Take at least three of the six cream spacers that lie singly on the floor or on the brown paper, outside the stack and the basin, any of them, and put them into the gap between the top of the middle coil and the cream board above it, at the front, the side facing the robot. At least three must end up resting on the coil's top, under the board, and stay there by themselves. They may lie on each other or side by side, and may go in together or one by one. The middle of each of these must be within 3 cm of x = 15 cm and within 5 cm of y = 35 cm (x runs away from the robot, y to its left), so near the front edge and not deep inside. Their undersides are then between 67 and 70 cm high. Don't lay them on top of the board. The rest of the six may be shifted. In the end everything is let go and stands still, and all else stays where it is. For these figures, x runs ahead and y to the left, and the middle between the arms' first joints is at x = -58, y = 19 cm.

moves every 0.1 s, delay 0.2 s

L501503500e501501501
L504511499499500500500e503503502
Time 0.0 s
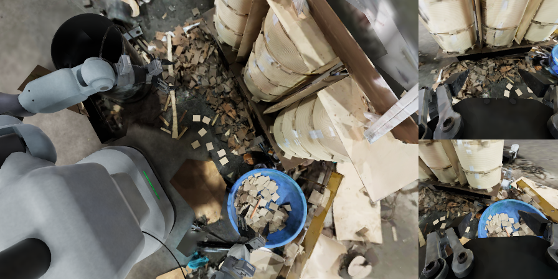C587 R553693186555557561574501432102e446646078 L471689327579557522528498404101e327650275

L509524498498501499500e507506505
L513537497497501499500e510508508
L514550493496501500500e513510510
L516559488496502501500e516511512
L515567482496504502500e518512514
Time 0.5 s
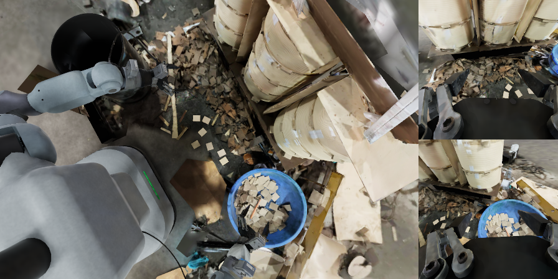C587 R553693186555557561574501432102e446646078 L475700326581556520527495404101e330653277

L513572478497505502500e519511515
L509576473498505503500e520511515
L503578469499506504500e521510515
L498575467501508504500e522508516
L492572470502509505500e521507516
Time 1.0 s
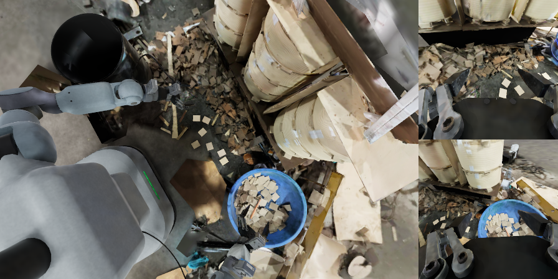C587 R553693186555557561574501432102e446646078 L482733315581558511520491403101e339658284

L488566472503509505500e521506515
L485557476503509505500e519504514
L482549480503509505500e516503512
L484538486504508503500e513502510
L486528490503506502500e510501508
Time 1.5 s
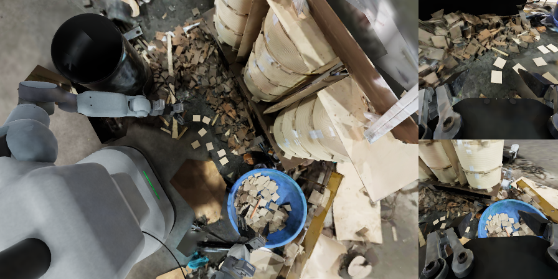C587 R553693186555557561574501432102e446646078 L478764301578563502506495400101e348661291

L491518495502503502500e506500505
L496507500e503500502
hold
hold
hold
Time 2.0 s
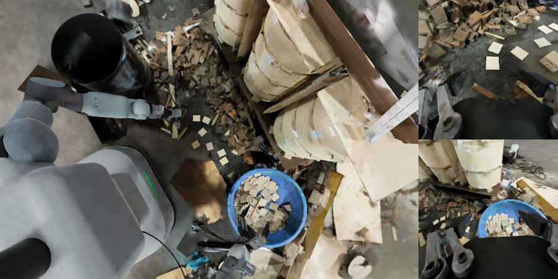C587 R553693186555557561574501432102e446646078 L474774297576565498499499400101e352662293

hold
L504505500500501500460
L508510500500501500460
L508511499500500500460
L506509499500500500476
L504507499500501500488
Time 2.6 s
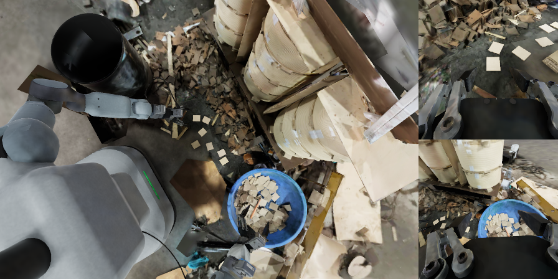C587 R553693186555557561574501432102e446646078 L476776297576565498498499400067e354664293

L503506499500501500495
L502507499
L502508498
L502508499
L501506499
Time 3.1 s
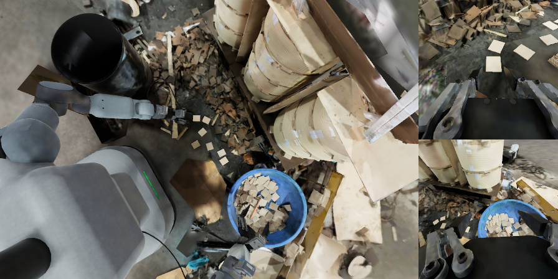C587 R553693186555557561574501432102e446646078 L478779297576565498498500400048e357666292

L500503499500500500479
L500501498500500500479
L500501498499500500485
L500501498499500501492
L500501498500500501492
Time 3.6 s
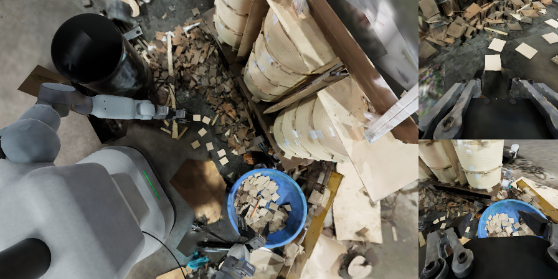C587 R553693186555557561574501432102e446646078 L478781298576565498498500400036e358667291

L500501498500500500492
L499501498
L499501498
L499502498
L499502498
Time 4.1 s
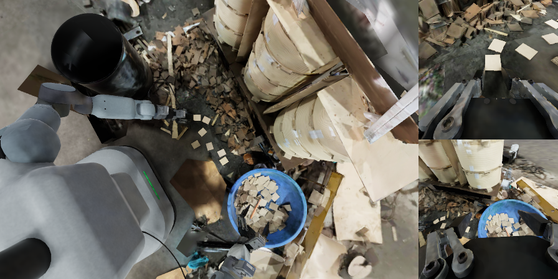C587 R553693186555557561574501432102e446646078 L478781297576565498498500400036e357667291

L499501498
L499501498
L499501498
L499501498
L499501498
L499501498
L499501498
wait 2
L501482499
L503463500
L512451505500498497490
L519449506500496495490
L519452504500496496490
L519452505500496496490
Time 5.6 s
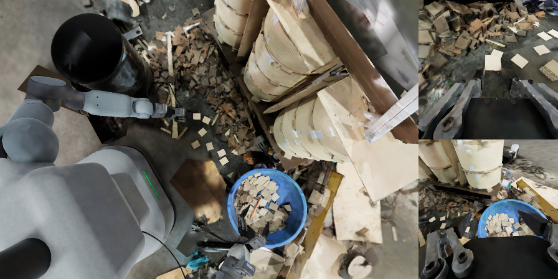C587 R553693186555557561574501432102e446646078 L480766298577564500500499400036e352660295

L519451506500496496490
L518452506500496496490
L513469504501497497490
L506487502
L501498501
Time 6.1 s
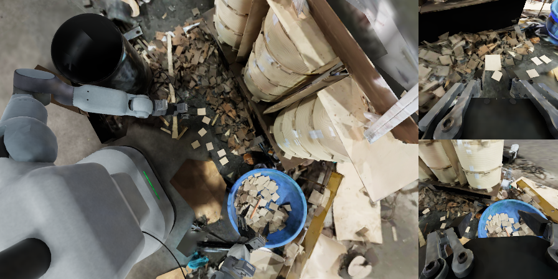C587 R553693186555557561574501432102e446646078 L487747300580560504506499400036e349655298

L501498503
L501498503
L501498503
L502498503
L502498503
L502498503
L502497503
L502497503
L502498503
L501498503
L501498503
L510476505500498498490
L518454506500496497490
L525440506501495495490
L525440503501495495490
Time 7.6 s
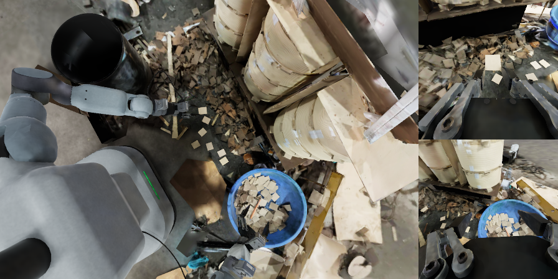C587 R553693186555557561574501432102e446646078 L489741301580559507509499400036e349654299

L524440503501496495490
L524439504501496495490
L524439505501495495490
L524439504501495495490
L525439504501496494490
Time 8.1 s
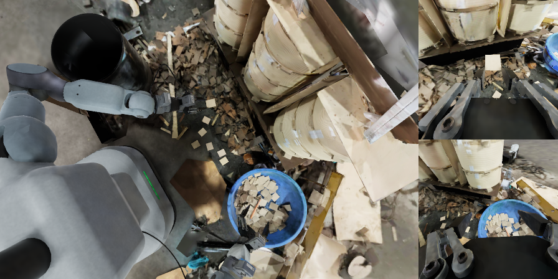C587 R553693186555557561574501432102e446646078 L500713303583554515518499402036e350652301

L524438504501496494490
L523439505501495495490
L524438504501495495490
L524438505502495495490e532502515
L524438505502495495490e536497520
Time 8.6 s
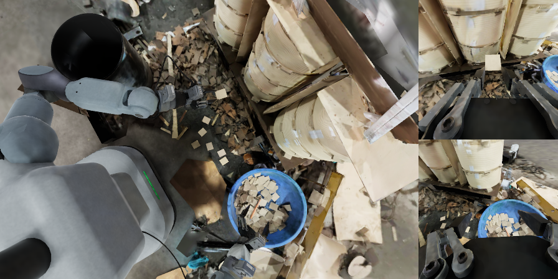C587 R553693186555557561574501432102e446646078 L510686305584549523527499404036e358657302

L523440503503496495490
L523441501502496495490
L522442502501496495490e546500512
L523438504501496495490e548488520
L523439504503496496490
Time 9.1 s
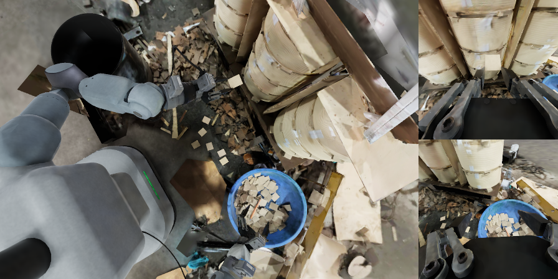C587 R553693186555557561574501432102e446646078 L521658308585543532536499407036e377660307

L523440503503496496490
L522442504502495496490e549472519
L522441505503495496490
L522441504503495495490
L522443504502496496490e545467509
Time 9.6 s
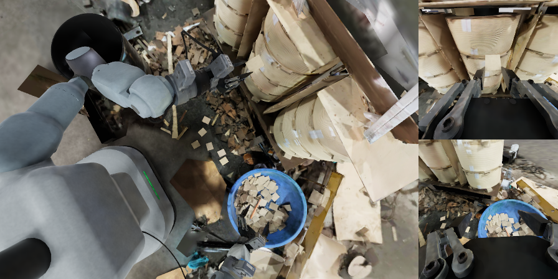C587 R553693186555557561574501432102e446646078 L532629310584537541544499410036e401652316

L513466503501498498490e525474508
L504485503
hold
hold
hold
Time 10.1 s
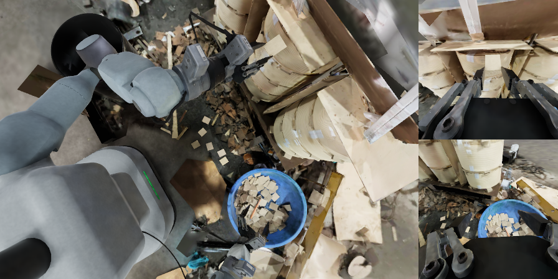C587 R553693186555557561574501432102e446646078 L538612311583532545548499412036e416642319

hold
L510497505
L519495509
L521496513e506478509
L518498512e501473512
L511498510
L509500507
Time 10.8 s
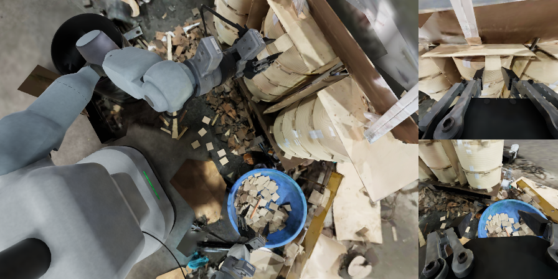C587 R553693186555557561574501432102e446646078 L545611314584532545548498412036e418638320

L510500507e499481508
L509499507e497476510
L507498508
L504500504
L504500504e497482506
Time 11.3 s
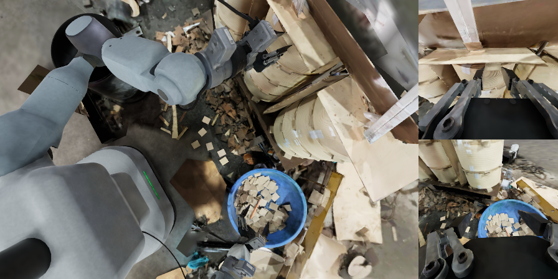C587 R553693186555557561574501432102e446646078 L550611317583532545548499412036e418629324

L506499503e497476508
L506498506
L505500504
L503500503
Le499491503
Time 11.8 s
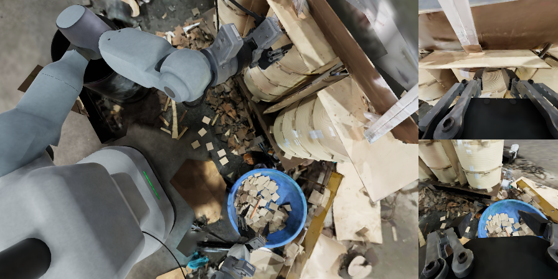C587 R553693186555557561574501432102e446646078 L553611319583532545548499412036e417622326

Le498491503
hold
hold
hold
L500500500500500500514
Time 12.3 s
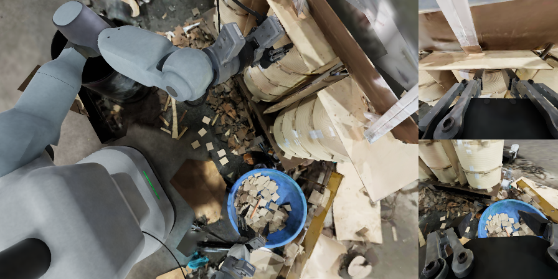C587 R553693186555557561574501432102e446646078 L553611319583532545548499412036e417620326

L500500500500500500510
L500500500500500500507
hold
hold
hold
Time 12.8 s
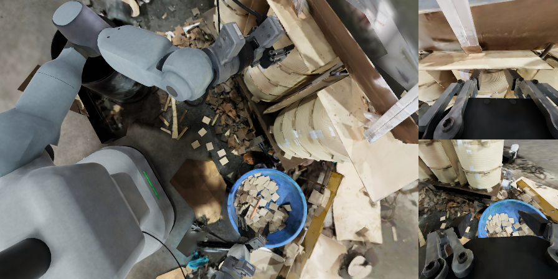C587 R553693186555557561574501432102e446646078 L553611319583532545548499412045e417620326

L488500493
L477500487
L471499480500500500506
L472498480500500499506e483488506
L479497483501501499505e485485506
L481498488
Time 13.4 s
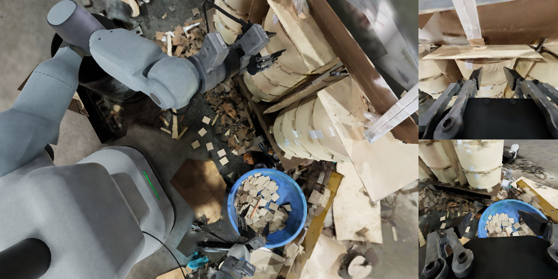C587 R553693186555557561574501432102e446646078 L544611315583533546549499413048e413620327

L484499488
L486499489
L489499491e492489503
L490499494e491487503
L492499495
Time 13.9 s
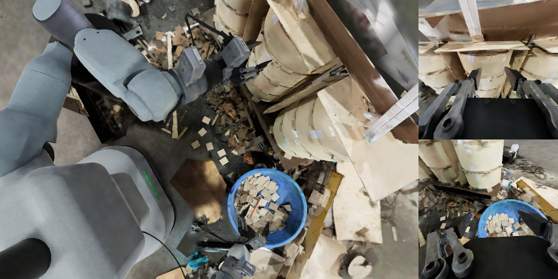C587 R553693186555557561574501432102e446646078 L536611309583532546549499413051e408616329

L493500495
L493500495
L493499495
L494499496e495490502
L497498498e495490502
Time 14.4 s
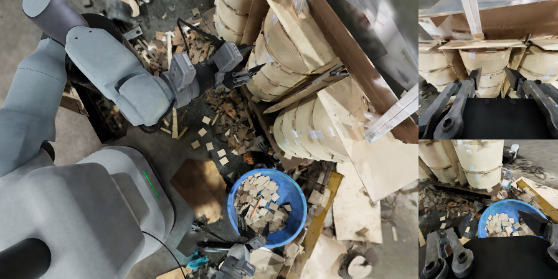C587 R553693186555557561574501432102e446646078 L532611307583532546549500413051e406613330

hold
hold
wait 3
L503508501498499500500e502503499
L511531507494496502500e508511498
L519566516490492505500e516523494
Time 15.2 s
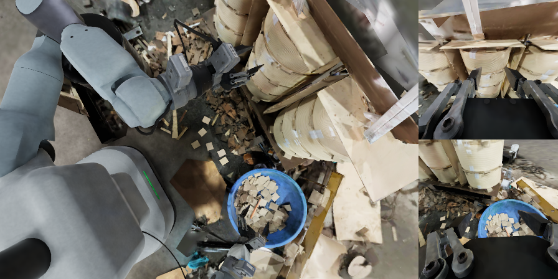C587 R553693186555557561574501432102e446646078 L531611306583532546549499413051e405612330

L522602522486487507500e522536490
L518635521485484510500e525548484
L506662514486481512500e525558477
L497606507492488509500e514538484
L484615500494488509500e510541480
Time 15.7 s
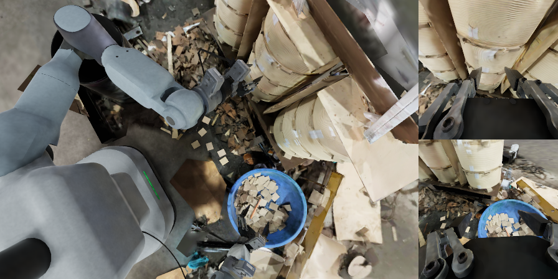C587 R553693186555557561574501432102e446646078 L540654313570548553565486426051e414626325

L473643494495483508500e511556468
L470621489496490511500e506544475
L458613484498491510500e499543472
L448622475500488506500e499552459
L451602473499493508500e496540468
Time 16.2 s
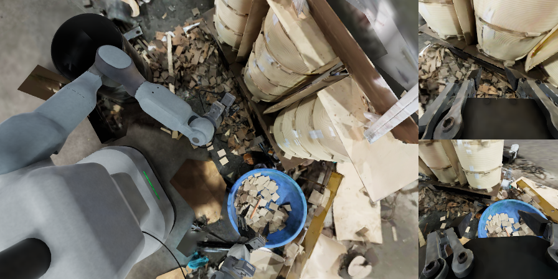C587 R553693186555557561574501432102e446646078 L531713311550562560582489443051e420650312

L446586473501494507500e492535469
L445581469502493503500e492538461
L427595453501496507500e486541455
L442566466502498505500e487529465
L467535481502499502500e492516478
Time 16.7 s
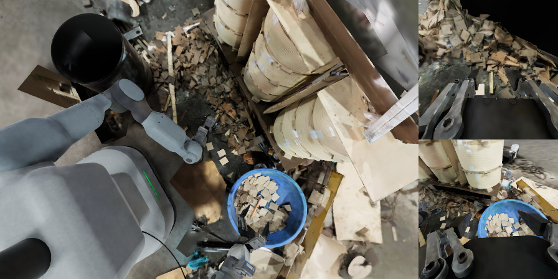C587 R553693186555557561574501432102e446646078 L506761294537565566589495455051e418669295

L486514493e496507491
L496503500
hold
hold
hold
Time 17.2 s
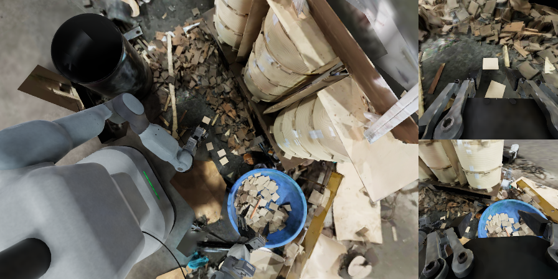C587 R553693186555557561574501432102e446646078 L494774287534565568590499456051e415676286

L500505505
L501510508
L500511510
L500508508e486509490
L500506505e483511489
L496508503
L499507503
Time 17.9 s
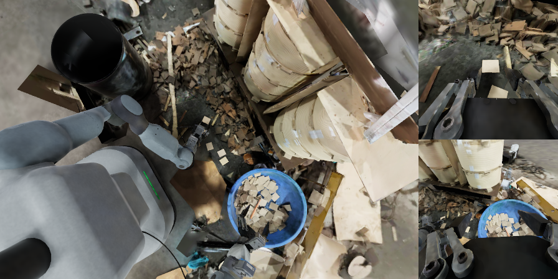C587 R553693186555557561574501432102e446646078 L495777290535564568589499455051e413678285

L501507503
L500508502e492507489
L500506501e490508489
L497504500499499501483
L499501501500499501483
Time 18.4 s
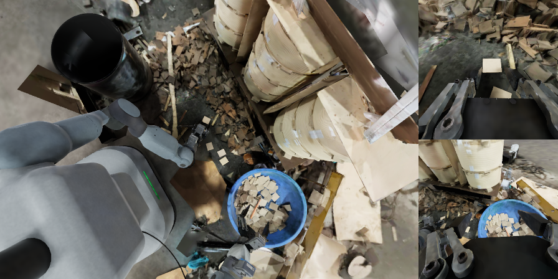C587 R553693186555557561574501432102e446646078 L495780292535564568589499455051e410680281

L500501500500500500488
L500501500500500500492
L500501500500500500492
L500501500500500500492
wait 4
L500482501
L501464501
L510453502501503499490
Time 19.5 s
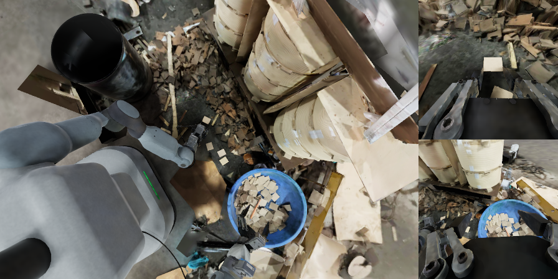C587 R553693186555557561574501432102e446646078 L494780292534565568590500456043e408680281

L515452501501505498490e489491519
L514454503502506497490e487492516
L512455504502505497490
L512455505502504498490
L515452506502505498490
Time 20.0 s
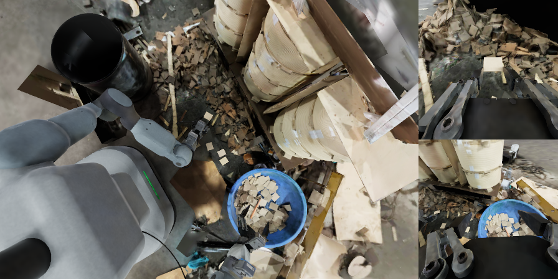C587 R553693186555557561574501432102e446646078 L498759294539562568587500451043e403676290

L511470503501503498490e494496507
L505488501e495502499
L499500498
hold
hold
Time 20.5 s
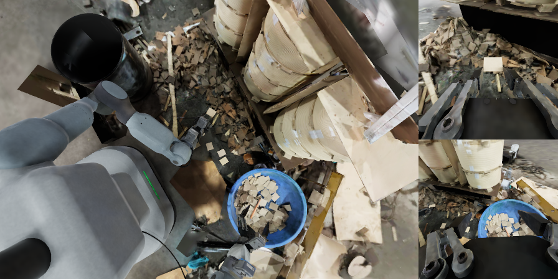C587 R553693186555557561574501432102e446646078 L501745296543559568585499447043e401673296

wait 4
L505477505502502499490
L511455509504505498490
L516443512504506496490
L515443510503506496490e489488515
L515443510503506496490e488490512
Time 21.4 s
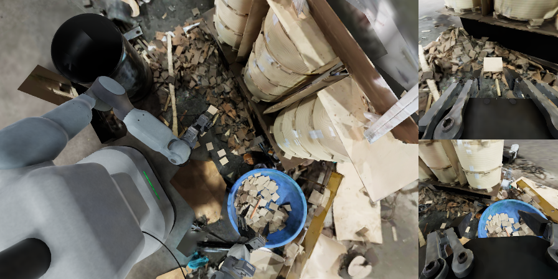C587 R553693186555557561574501432102e446646078 L504734299547557568582500443043e400670299

L513444510503506496490
L514444511503506496490
L515443510503506496490
L515442510503506496490e494488511
L514443510503506496490e493490509
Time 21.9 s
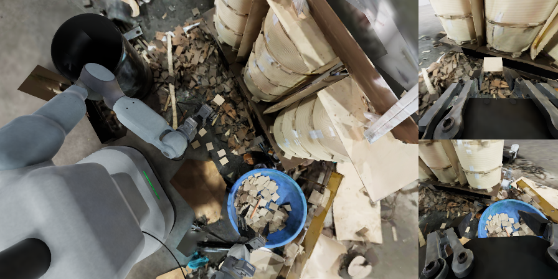C587 R553693186555557561574501432102e446646078 L510706304557550566576500435043e396662308

L512445511502505496490
L513444511503505496490
L515441512503506495490
L514442511503506495490
L513441512504505495490e499484511
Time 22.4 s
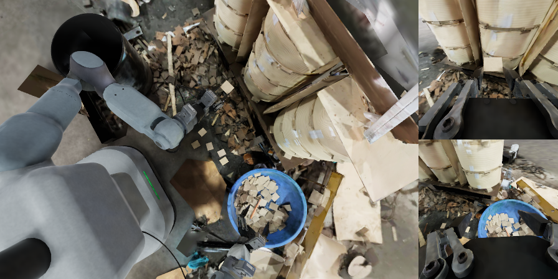C587 R553693186555557561574501432102e446646078 L517679309566543562568500427043e395655314

L514442511503506496490e500485510
L513443512503506496490
L512441514503505495490
L513442512503505495490
L513441512503505495490
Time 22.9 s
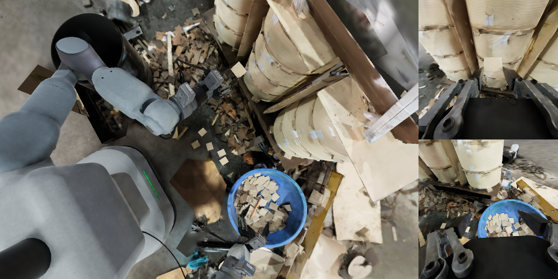C587 R553693186555557561574501432102e446646078 L524651315575535556560500420043e394646320

L513442512503505495490
L512442514503505495490
L512443515502505495490e499467513
L512442515502505495490e499464513
L507464511502502497490
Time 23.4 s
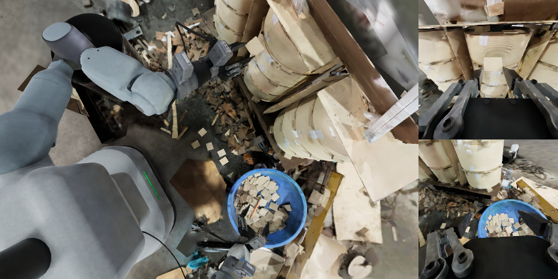C587 R553693186555557561574501432102e446646078 L531623320583527549551499414043e395636325

L502489505
L500502500
L500503500
L500503500
L501503500
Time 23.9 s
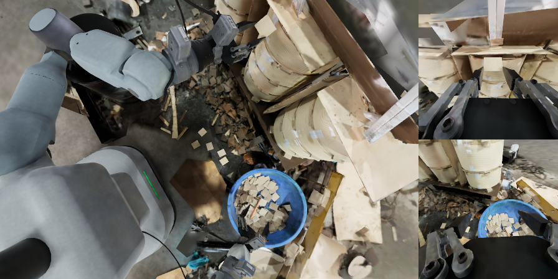C587 R553693186555557561574501432102e446646078 L533611323585523547549499413043e395628328

L501502500
L500502500
L500502500
L500502500
L500502500
L500502500
L501502499
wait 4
L511500507
L520499513
L516499513
L513499511e505488503
L513499509e505485504
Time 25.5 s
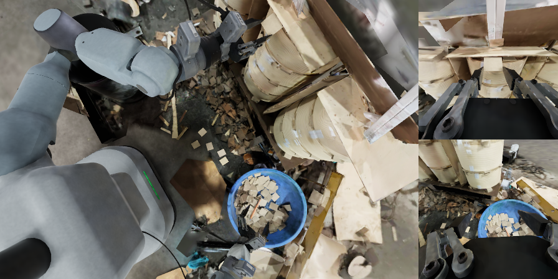C587 R553693186555557561574501432102e446646078 L538611325585523547548499412043e398628327

L512499510
L510499508
L506499504
L505499504e501491502
L506499504e501489503
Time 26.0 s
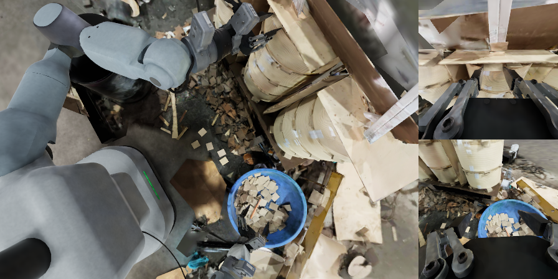C587 R553693186555557561574501432102e446646078 L543611329585523547548499412043e401624328

L506499506
L506500505
L506500504
L504499503
L502499502e499493502
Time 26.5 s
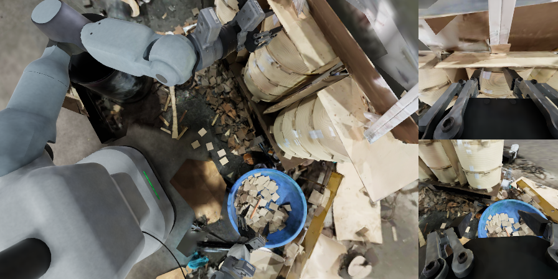C587 R553693186555557561574501432102e446646078 L546611331585524547548499412043e403621329

Le499493502
hold
hold
hold
hold
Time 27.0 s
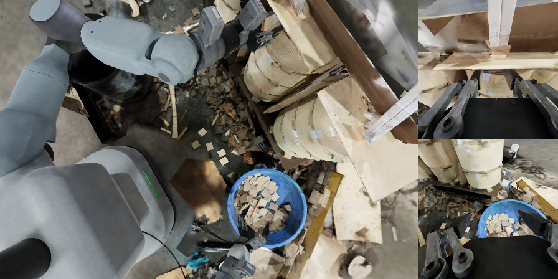C587 R553693186555557561574501432102e446646078 L547610331585523547548499412043e403620329

hold
L500500500500500500514
L500500500500500500510
L500500500500500500507
hold
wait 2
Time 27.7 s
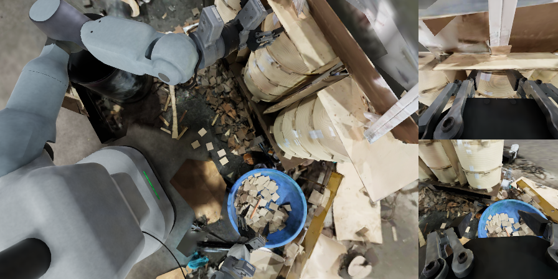C587 R553693186555557561574501432102e446646078 L547610332585523547548499412052e403620329

L490500494
L480500488
L474500482501501500492
L475498482501501500492
L483498487500501500494
L487498489
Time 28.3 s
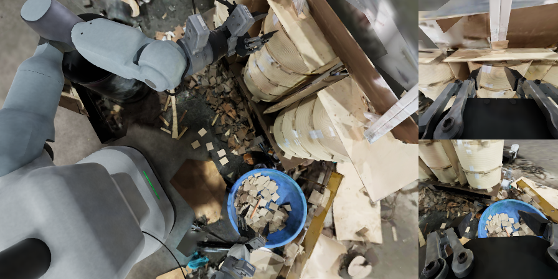C587 R553693186555557561574501432102e446646078 L539611328585524547549500413048e398619330

L486499491e490493501
L487499491e491493501
L490499492
L492499493
L493500494
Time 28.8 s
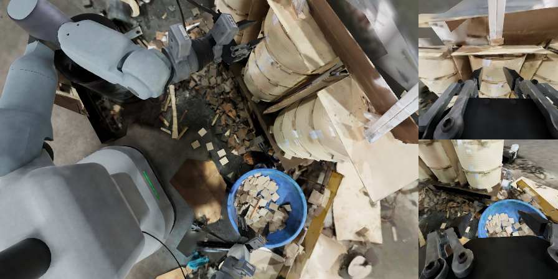C587 R553693186555557561574501432102e446646078 L532610323585524547548499412044e392617330

L493499496
L493500496
L494499496
L496499496
L498498498
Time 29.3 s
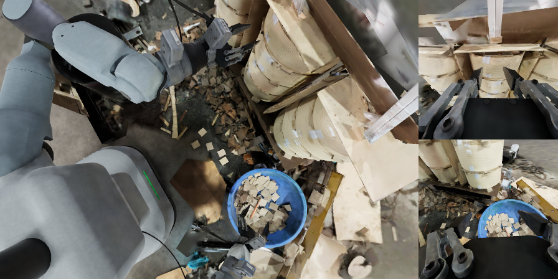C587 R553693186555557561574501432102e446646078 L529611321585524547548500412044e390617330

hold
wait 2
L503508500499499500500e504503500
L514536500495498503500e513511498
L526577498491498507500e525522496
L532618493488496511500e533533491
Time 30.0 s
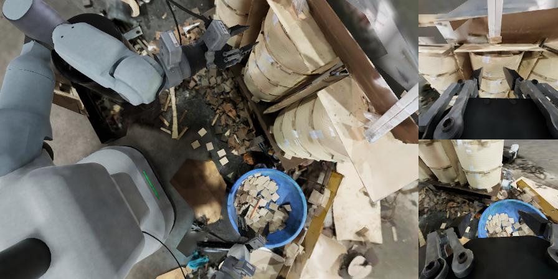C587 R553693186555557561574501432102e446646078 L531615320585525547549497413044e393620329

L529654482488495515500e541544484
L514604485493498511500e525529488
L504617475494498512500e523534483
L501650455494497512500e534550470
L492626458495499513500e524539476
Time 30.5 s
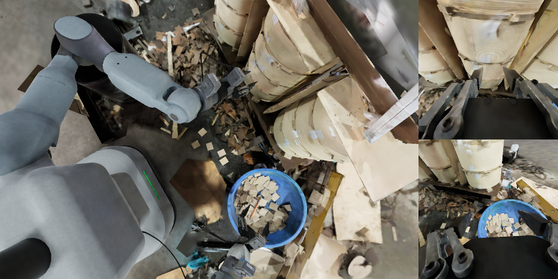C587 R553693186555557561574501432102e446646078 L542665314577545546554492416044e406634324

L479621452497500512500e519540470
L473633431499501509500e524551455
L469612438499503511500e515540465
L462595439500504509500e510536462
L462591426501504504500e512541450
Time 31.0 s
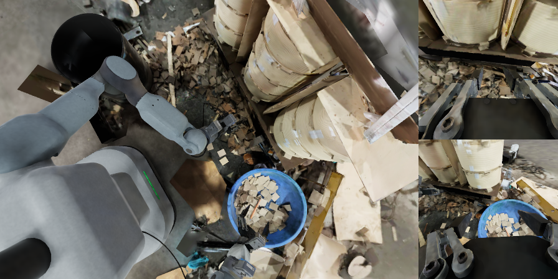C587 R553693186555557561574501432102e446646078 L536730286567561542556496417044e419656308

L461576433500506506500e506532461
L463558444501506504500e502525464
L471548442501505500500e504525459
L461551428499507502500e500526456
L476529459501505501500e499515473
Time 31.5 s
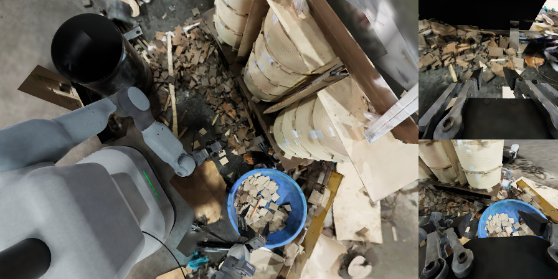C587 R553693186555557561574501432102e446646078 L521764256567564538550499413044e423670290

L492510489e500505490
L499502499
hold
hold
hold
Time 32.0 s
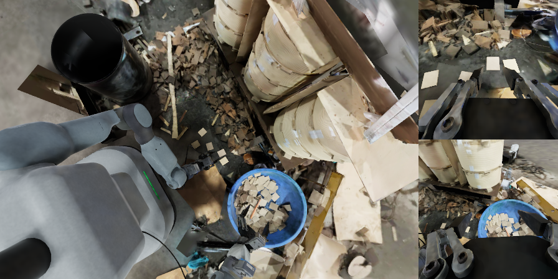C587 R553693186555557561574501432102e446646078 L513774241568565534545499411044e423677279

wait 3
L503505500
L506510502
L506512504
L505509504
L504506503
L503506502e493504496
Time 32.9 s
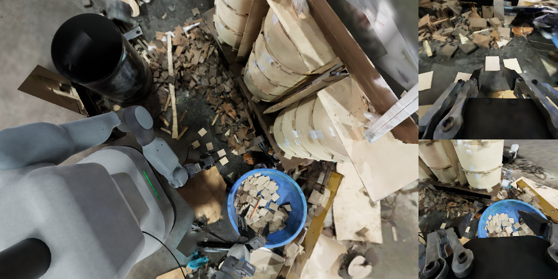C587 R553693186555557561574501432102e446646078 L515777241568565534544500410044e424678277

L502507502e492505496
L501508502
L502507502
L502504502
L500502501499500500483
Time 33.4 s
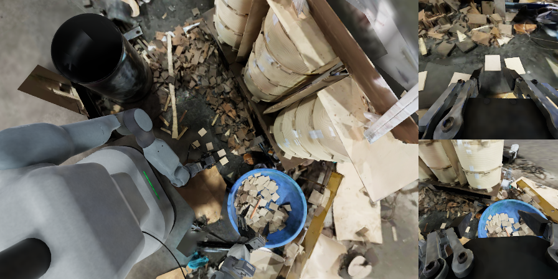C587 R553693186555557561574501432102e446646078 L516781242568565534544500410044e423679274

L500501501499500500483
L499501501500500500488
L499501501500500501492
L499501501500500501492
L499501501500500501492
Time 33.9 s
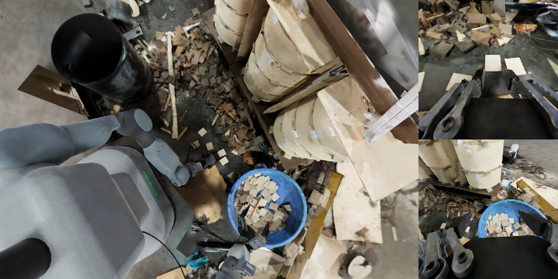C587 R553693186555557561574501432102e446646078 L517781242569564533544499410036e423679274

hold
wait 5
L500482503
L501462505500499499490
L508450508500500496490
L510450509500501496490
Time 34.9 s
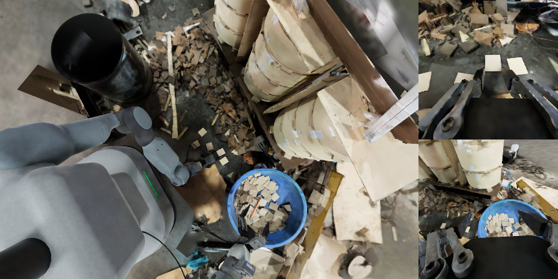C587 R553693186555557561574501432102e446646078 L515778244567566534545501411036e422678278

L509452515500500496490
L511451516500500495490
L510451516501500496490
L510452516501500496490e491487522
L508469508500501496490e492494512
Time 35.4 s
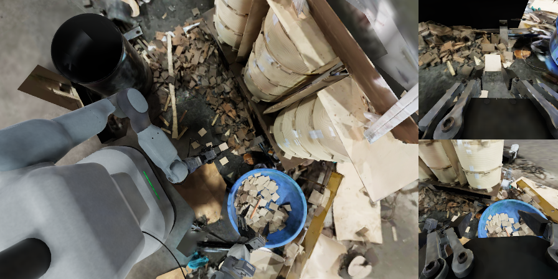C587 R553693186555557561574501432102e446646078 L518755252570562536546500411036e421671291

L504488502
L501497498
L502497498
L502498499
L502498499
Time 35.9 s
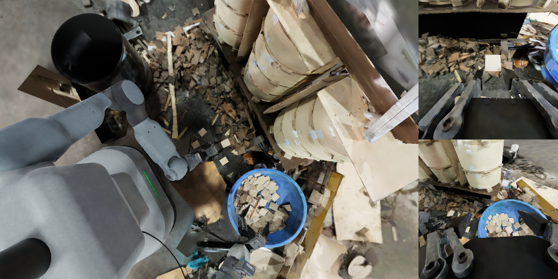C587 R553693186555557561574501432102e446646078 L519746255572560536545499411036e419667297

L502498499
L502498499
L502498499
L501498499
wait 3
L503479509501500499490
L505459518501500498490
L508447523501499497490
L509445522501499497490
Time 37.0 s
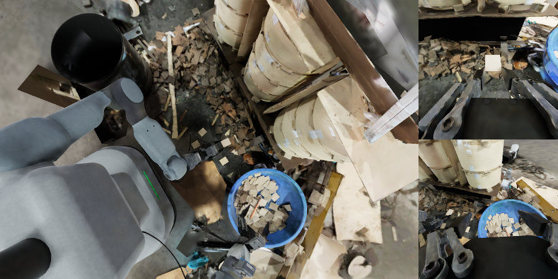C587 R553693186555557561574501432102e446646078 L520741257572559536545500411036e418666299

L509446521501500497490
L508446522501500497490e488482520
L508446522501500497490e487483518
L507447522500499497490
L508446523500499496490
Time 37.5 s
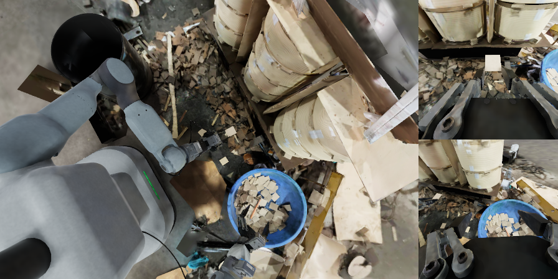C587 R553693186555557561574501432102e446646078 L523715269575555538545500411036e415655310

L508445523501500496490
L507445523502500497490
L508445523501499497490
L508445523501499496490
L508444524502499496490
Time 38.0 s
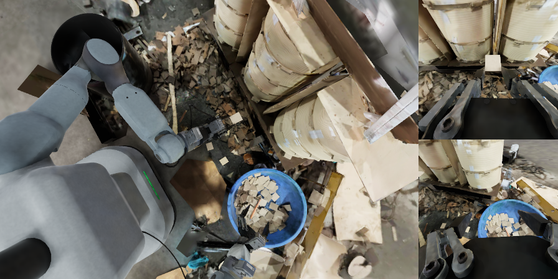C587 R553693186555557561574501432102e446646078 L526689281576551540546500411036e411644319

L507446523502500497490
L508445524501500497490
L508444524501499496490
L508443524502499496490
L507445523502500497490
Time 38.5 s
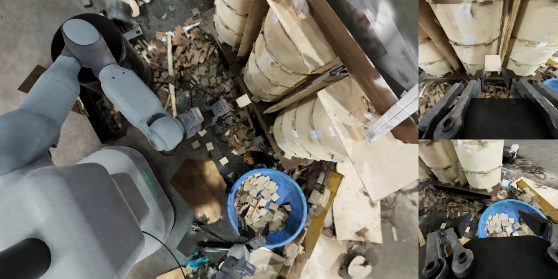C587 R553693186555557561574501432102e446646078 L529664292578547541547499412036e407632325

L507444524502500496490
L507444525502499496490
L507445525501499496490
L507444525501499496490
L507445526502499497490
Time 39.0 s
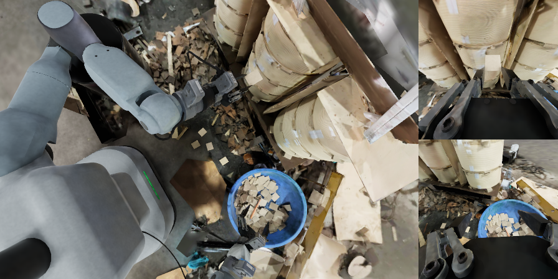C587 R553693186555557561574501432102e446646078 L532638304580542543547500412036e404622328

L507445526502499497490
L506445527502499496490
L504465517501499497490e497480503
L501487507e498487502
hold
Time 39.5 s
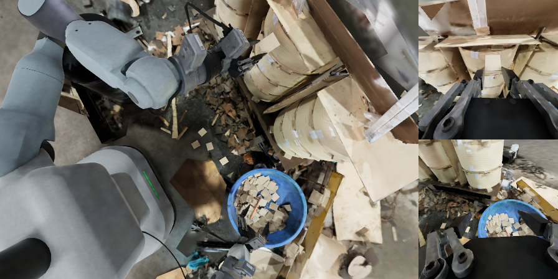C587 R553693186555557561574501432102e446646078 L535612315582537544548499412036e403613330

L499502501
hold
hold
hold
hold
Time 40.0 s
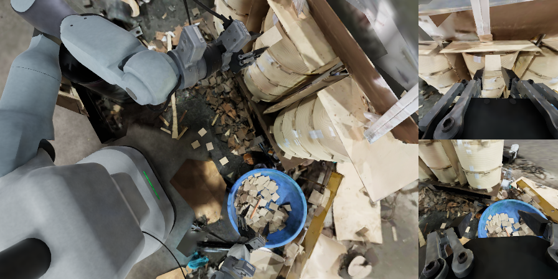C587 R553693186555557561574501432102e446646078 L535611316582536545548499412036e403610330

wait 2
L511500506
L520499511
L516499511
L513499510
L514499509e506489500
L513500509e505487500
L509499508
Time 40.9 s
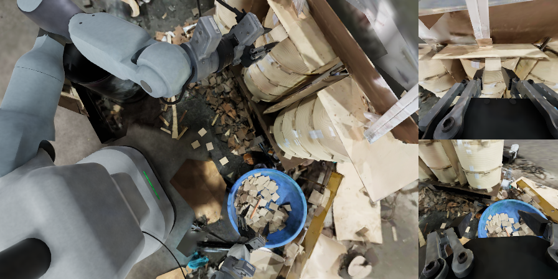C587 R553693186555557561574501432102e446646078 L543610319582536544548499412036e406610330

L506500504
L505499504
L506499504
L507500505
L507500505e503492500
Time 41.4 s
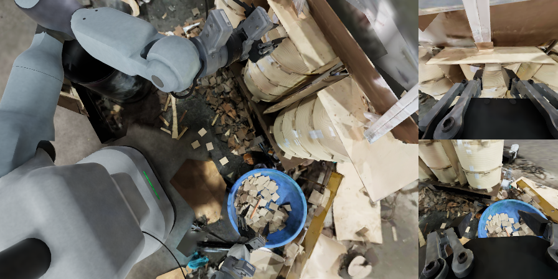C587 R553693186555557561574501432102e446646078 L546610322582537544548499412036e408606330

L506500504e503490500
L504499503
L502500501
hold
hold
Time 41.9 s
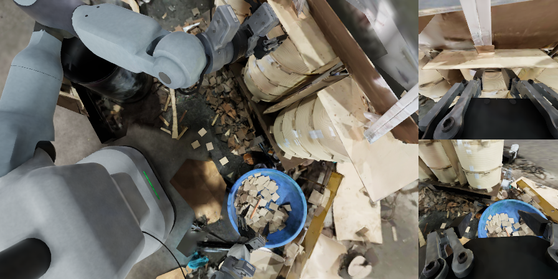C587 R553693186555557561574501432102e446646078 L549610324582536545548499412036e409604330

hold
L500500500500500500514
L500500500500500500510
L500500500500500500507
hold
hold
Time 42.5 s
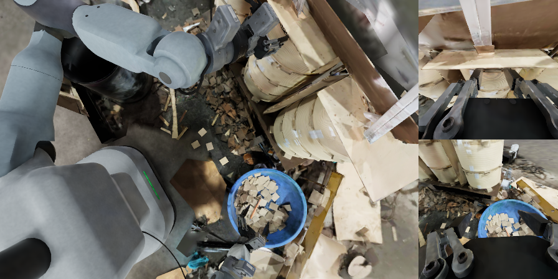C587 R553693186555557561574501432102e446646078 L549610324582536545548499412045e409604330

hold
L487500492
L477500486
L482499487
L485498489
L484499491
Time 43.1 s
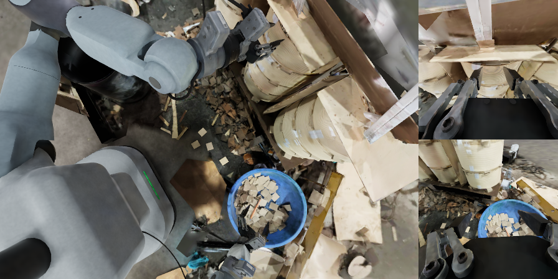C587 R553693186555557561574501432102e446646078 L544611321581537545548500412045e406604330

L485499490
L488499491
L491499493e494493501
L492498495e494492501
L493499497
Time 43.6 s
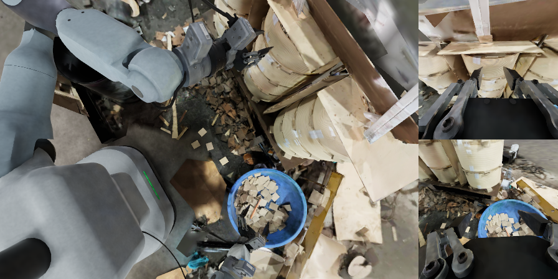C587 R553693186555557561574501432102e446646078 L537611317582537545548499412045e402604331

L493500496
L493501496
L493500496
L496499498
L498499499
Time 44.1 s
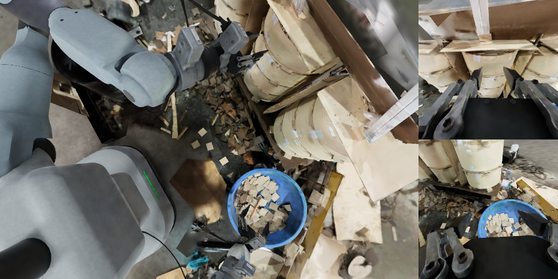C587 R553693186555557561574501432102e446646078 L534611315582537544548499412045e400602331

L499499501
hold
hold
hold
hold
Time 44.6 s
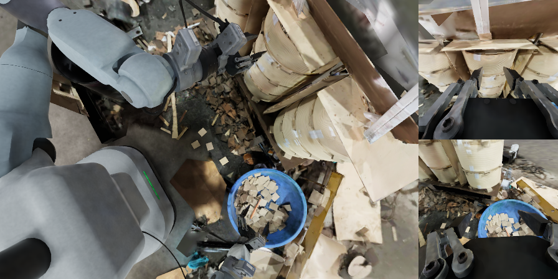C587 R553693186555557561574501432102e446646078 L533611314582537544548499412045e399602331

hold
hold
hold
hold
hold
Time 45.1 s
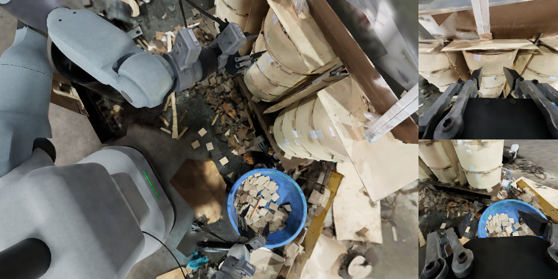C587 R553693186555557561574501432102e446646078 L533611315582537545548499412045e399602331

hold
hold
hold
hold
hold
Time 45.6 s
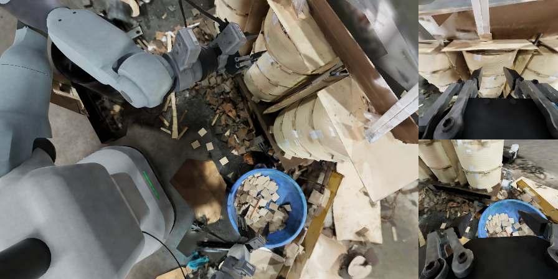C587 R553693186555557561574501432102e446646078 L533610314582537545548499412045e399602331

done
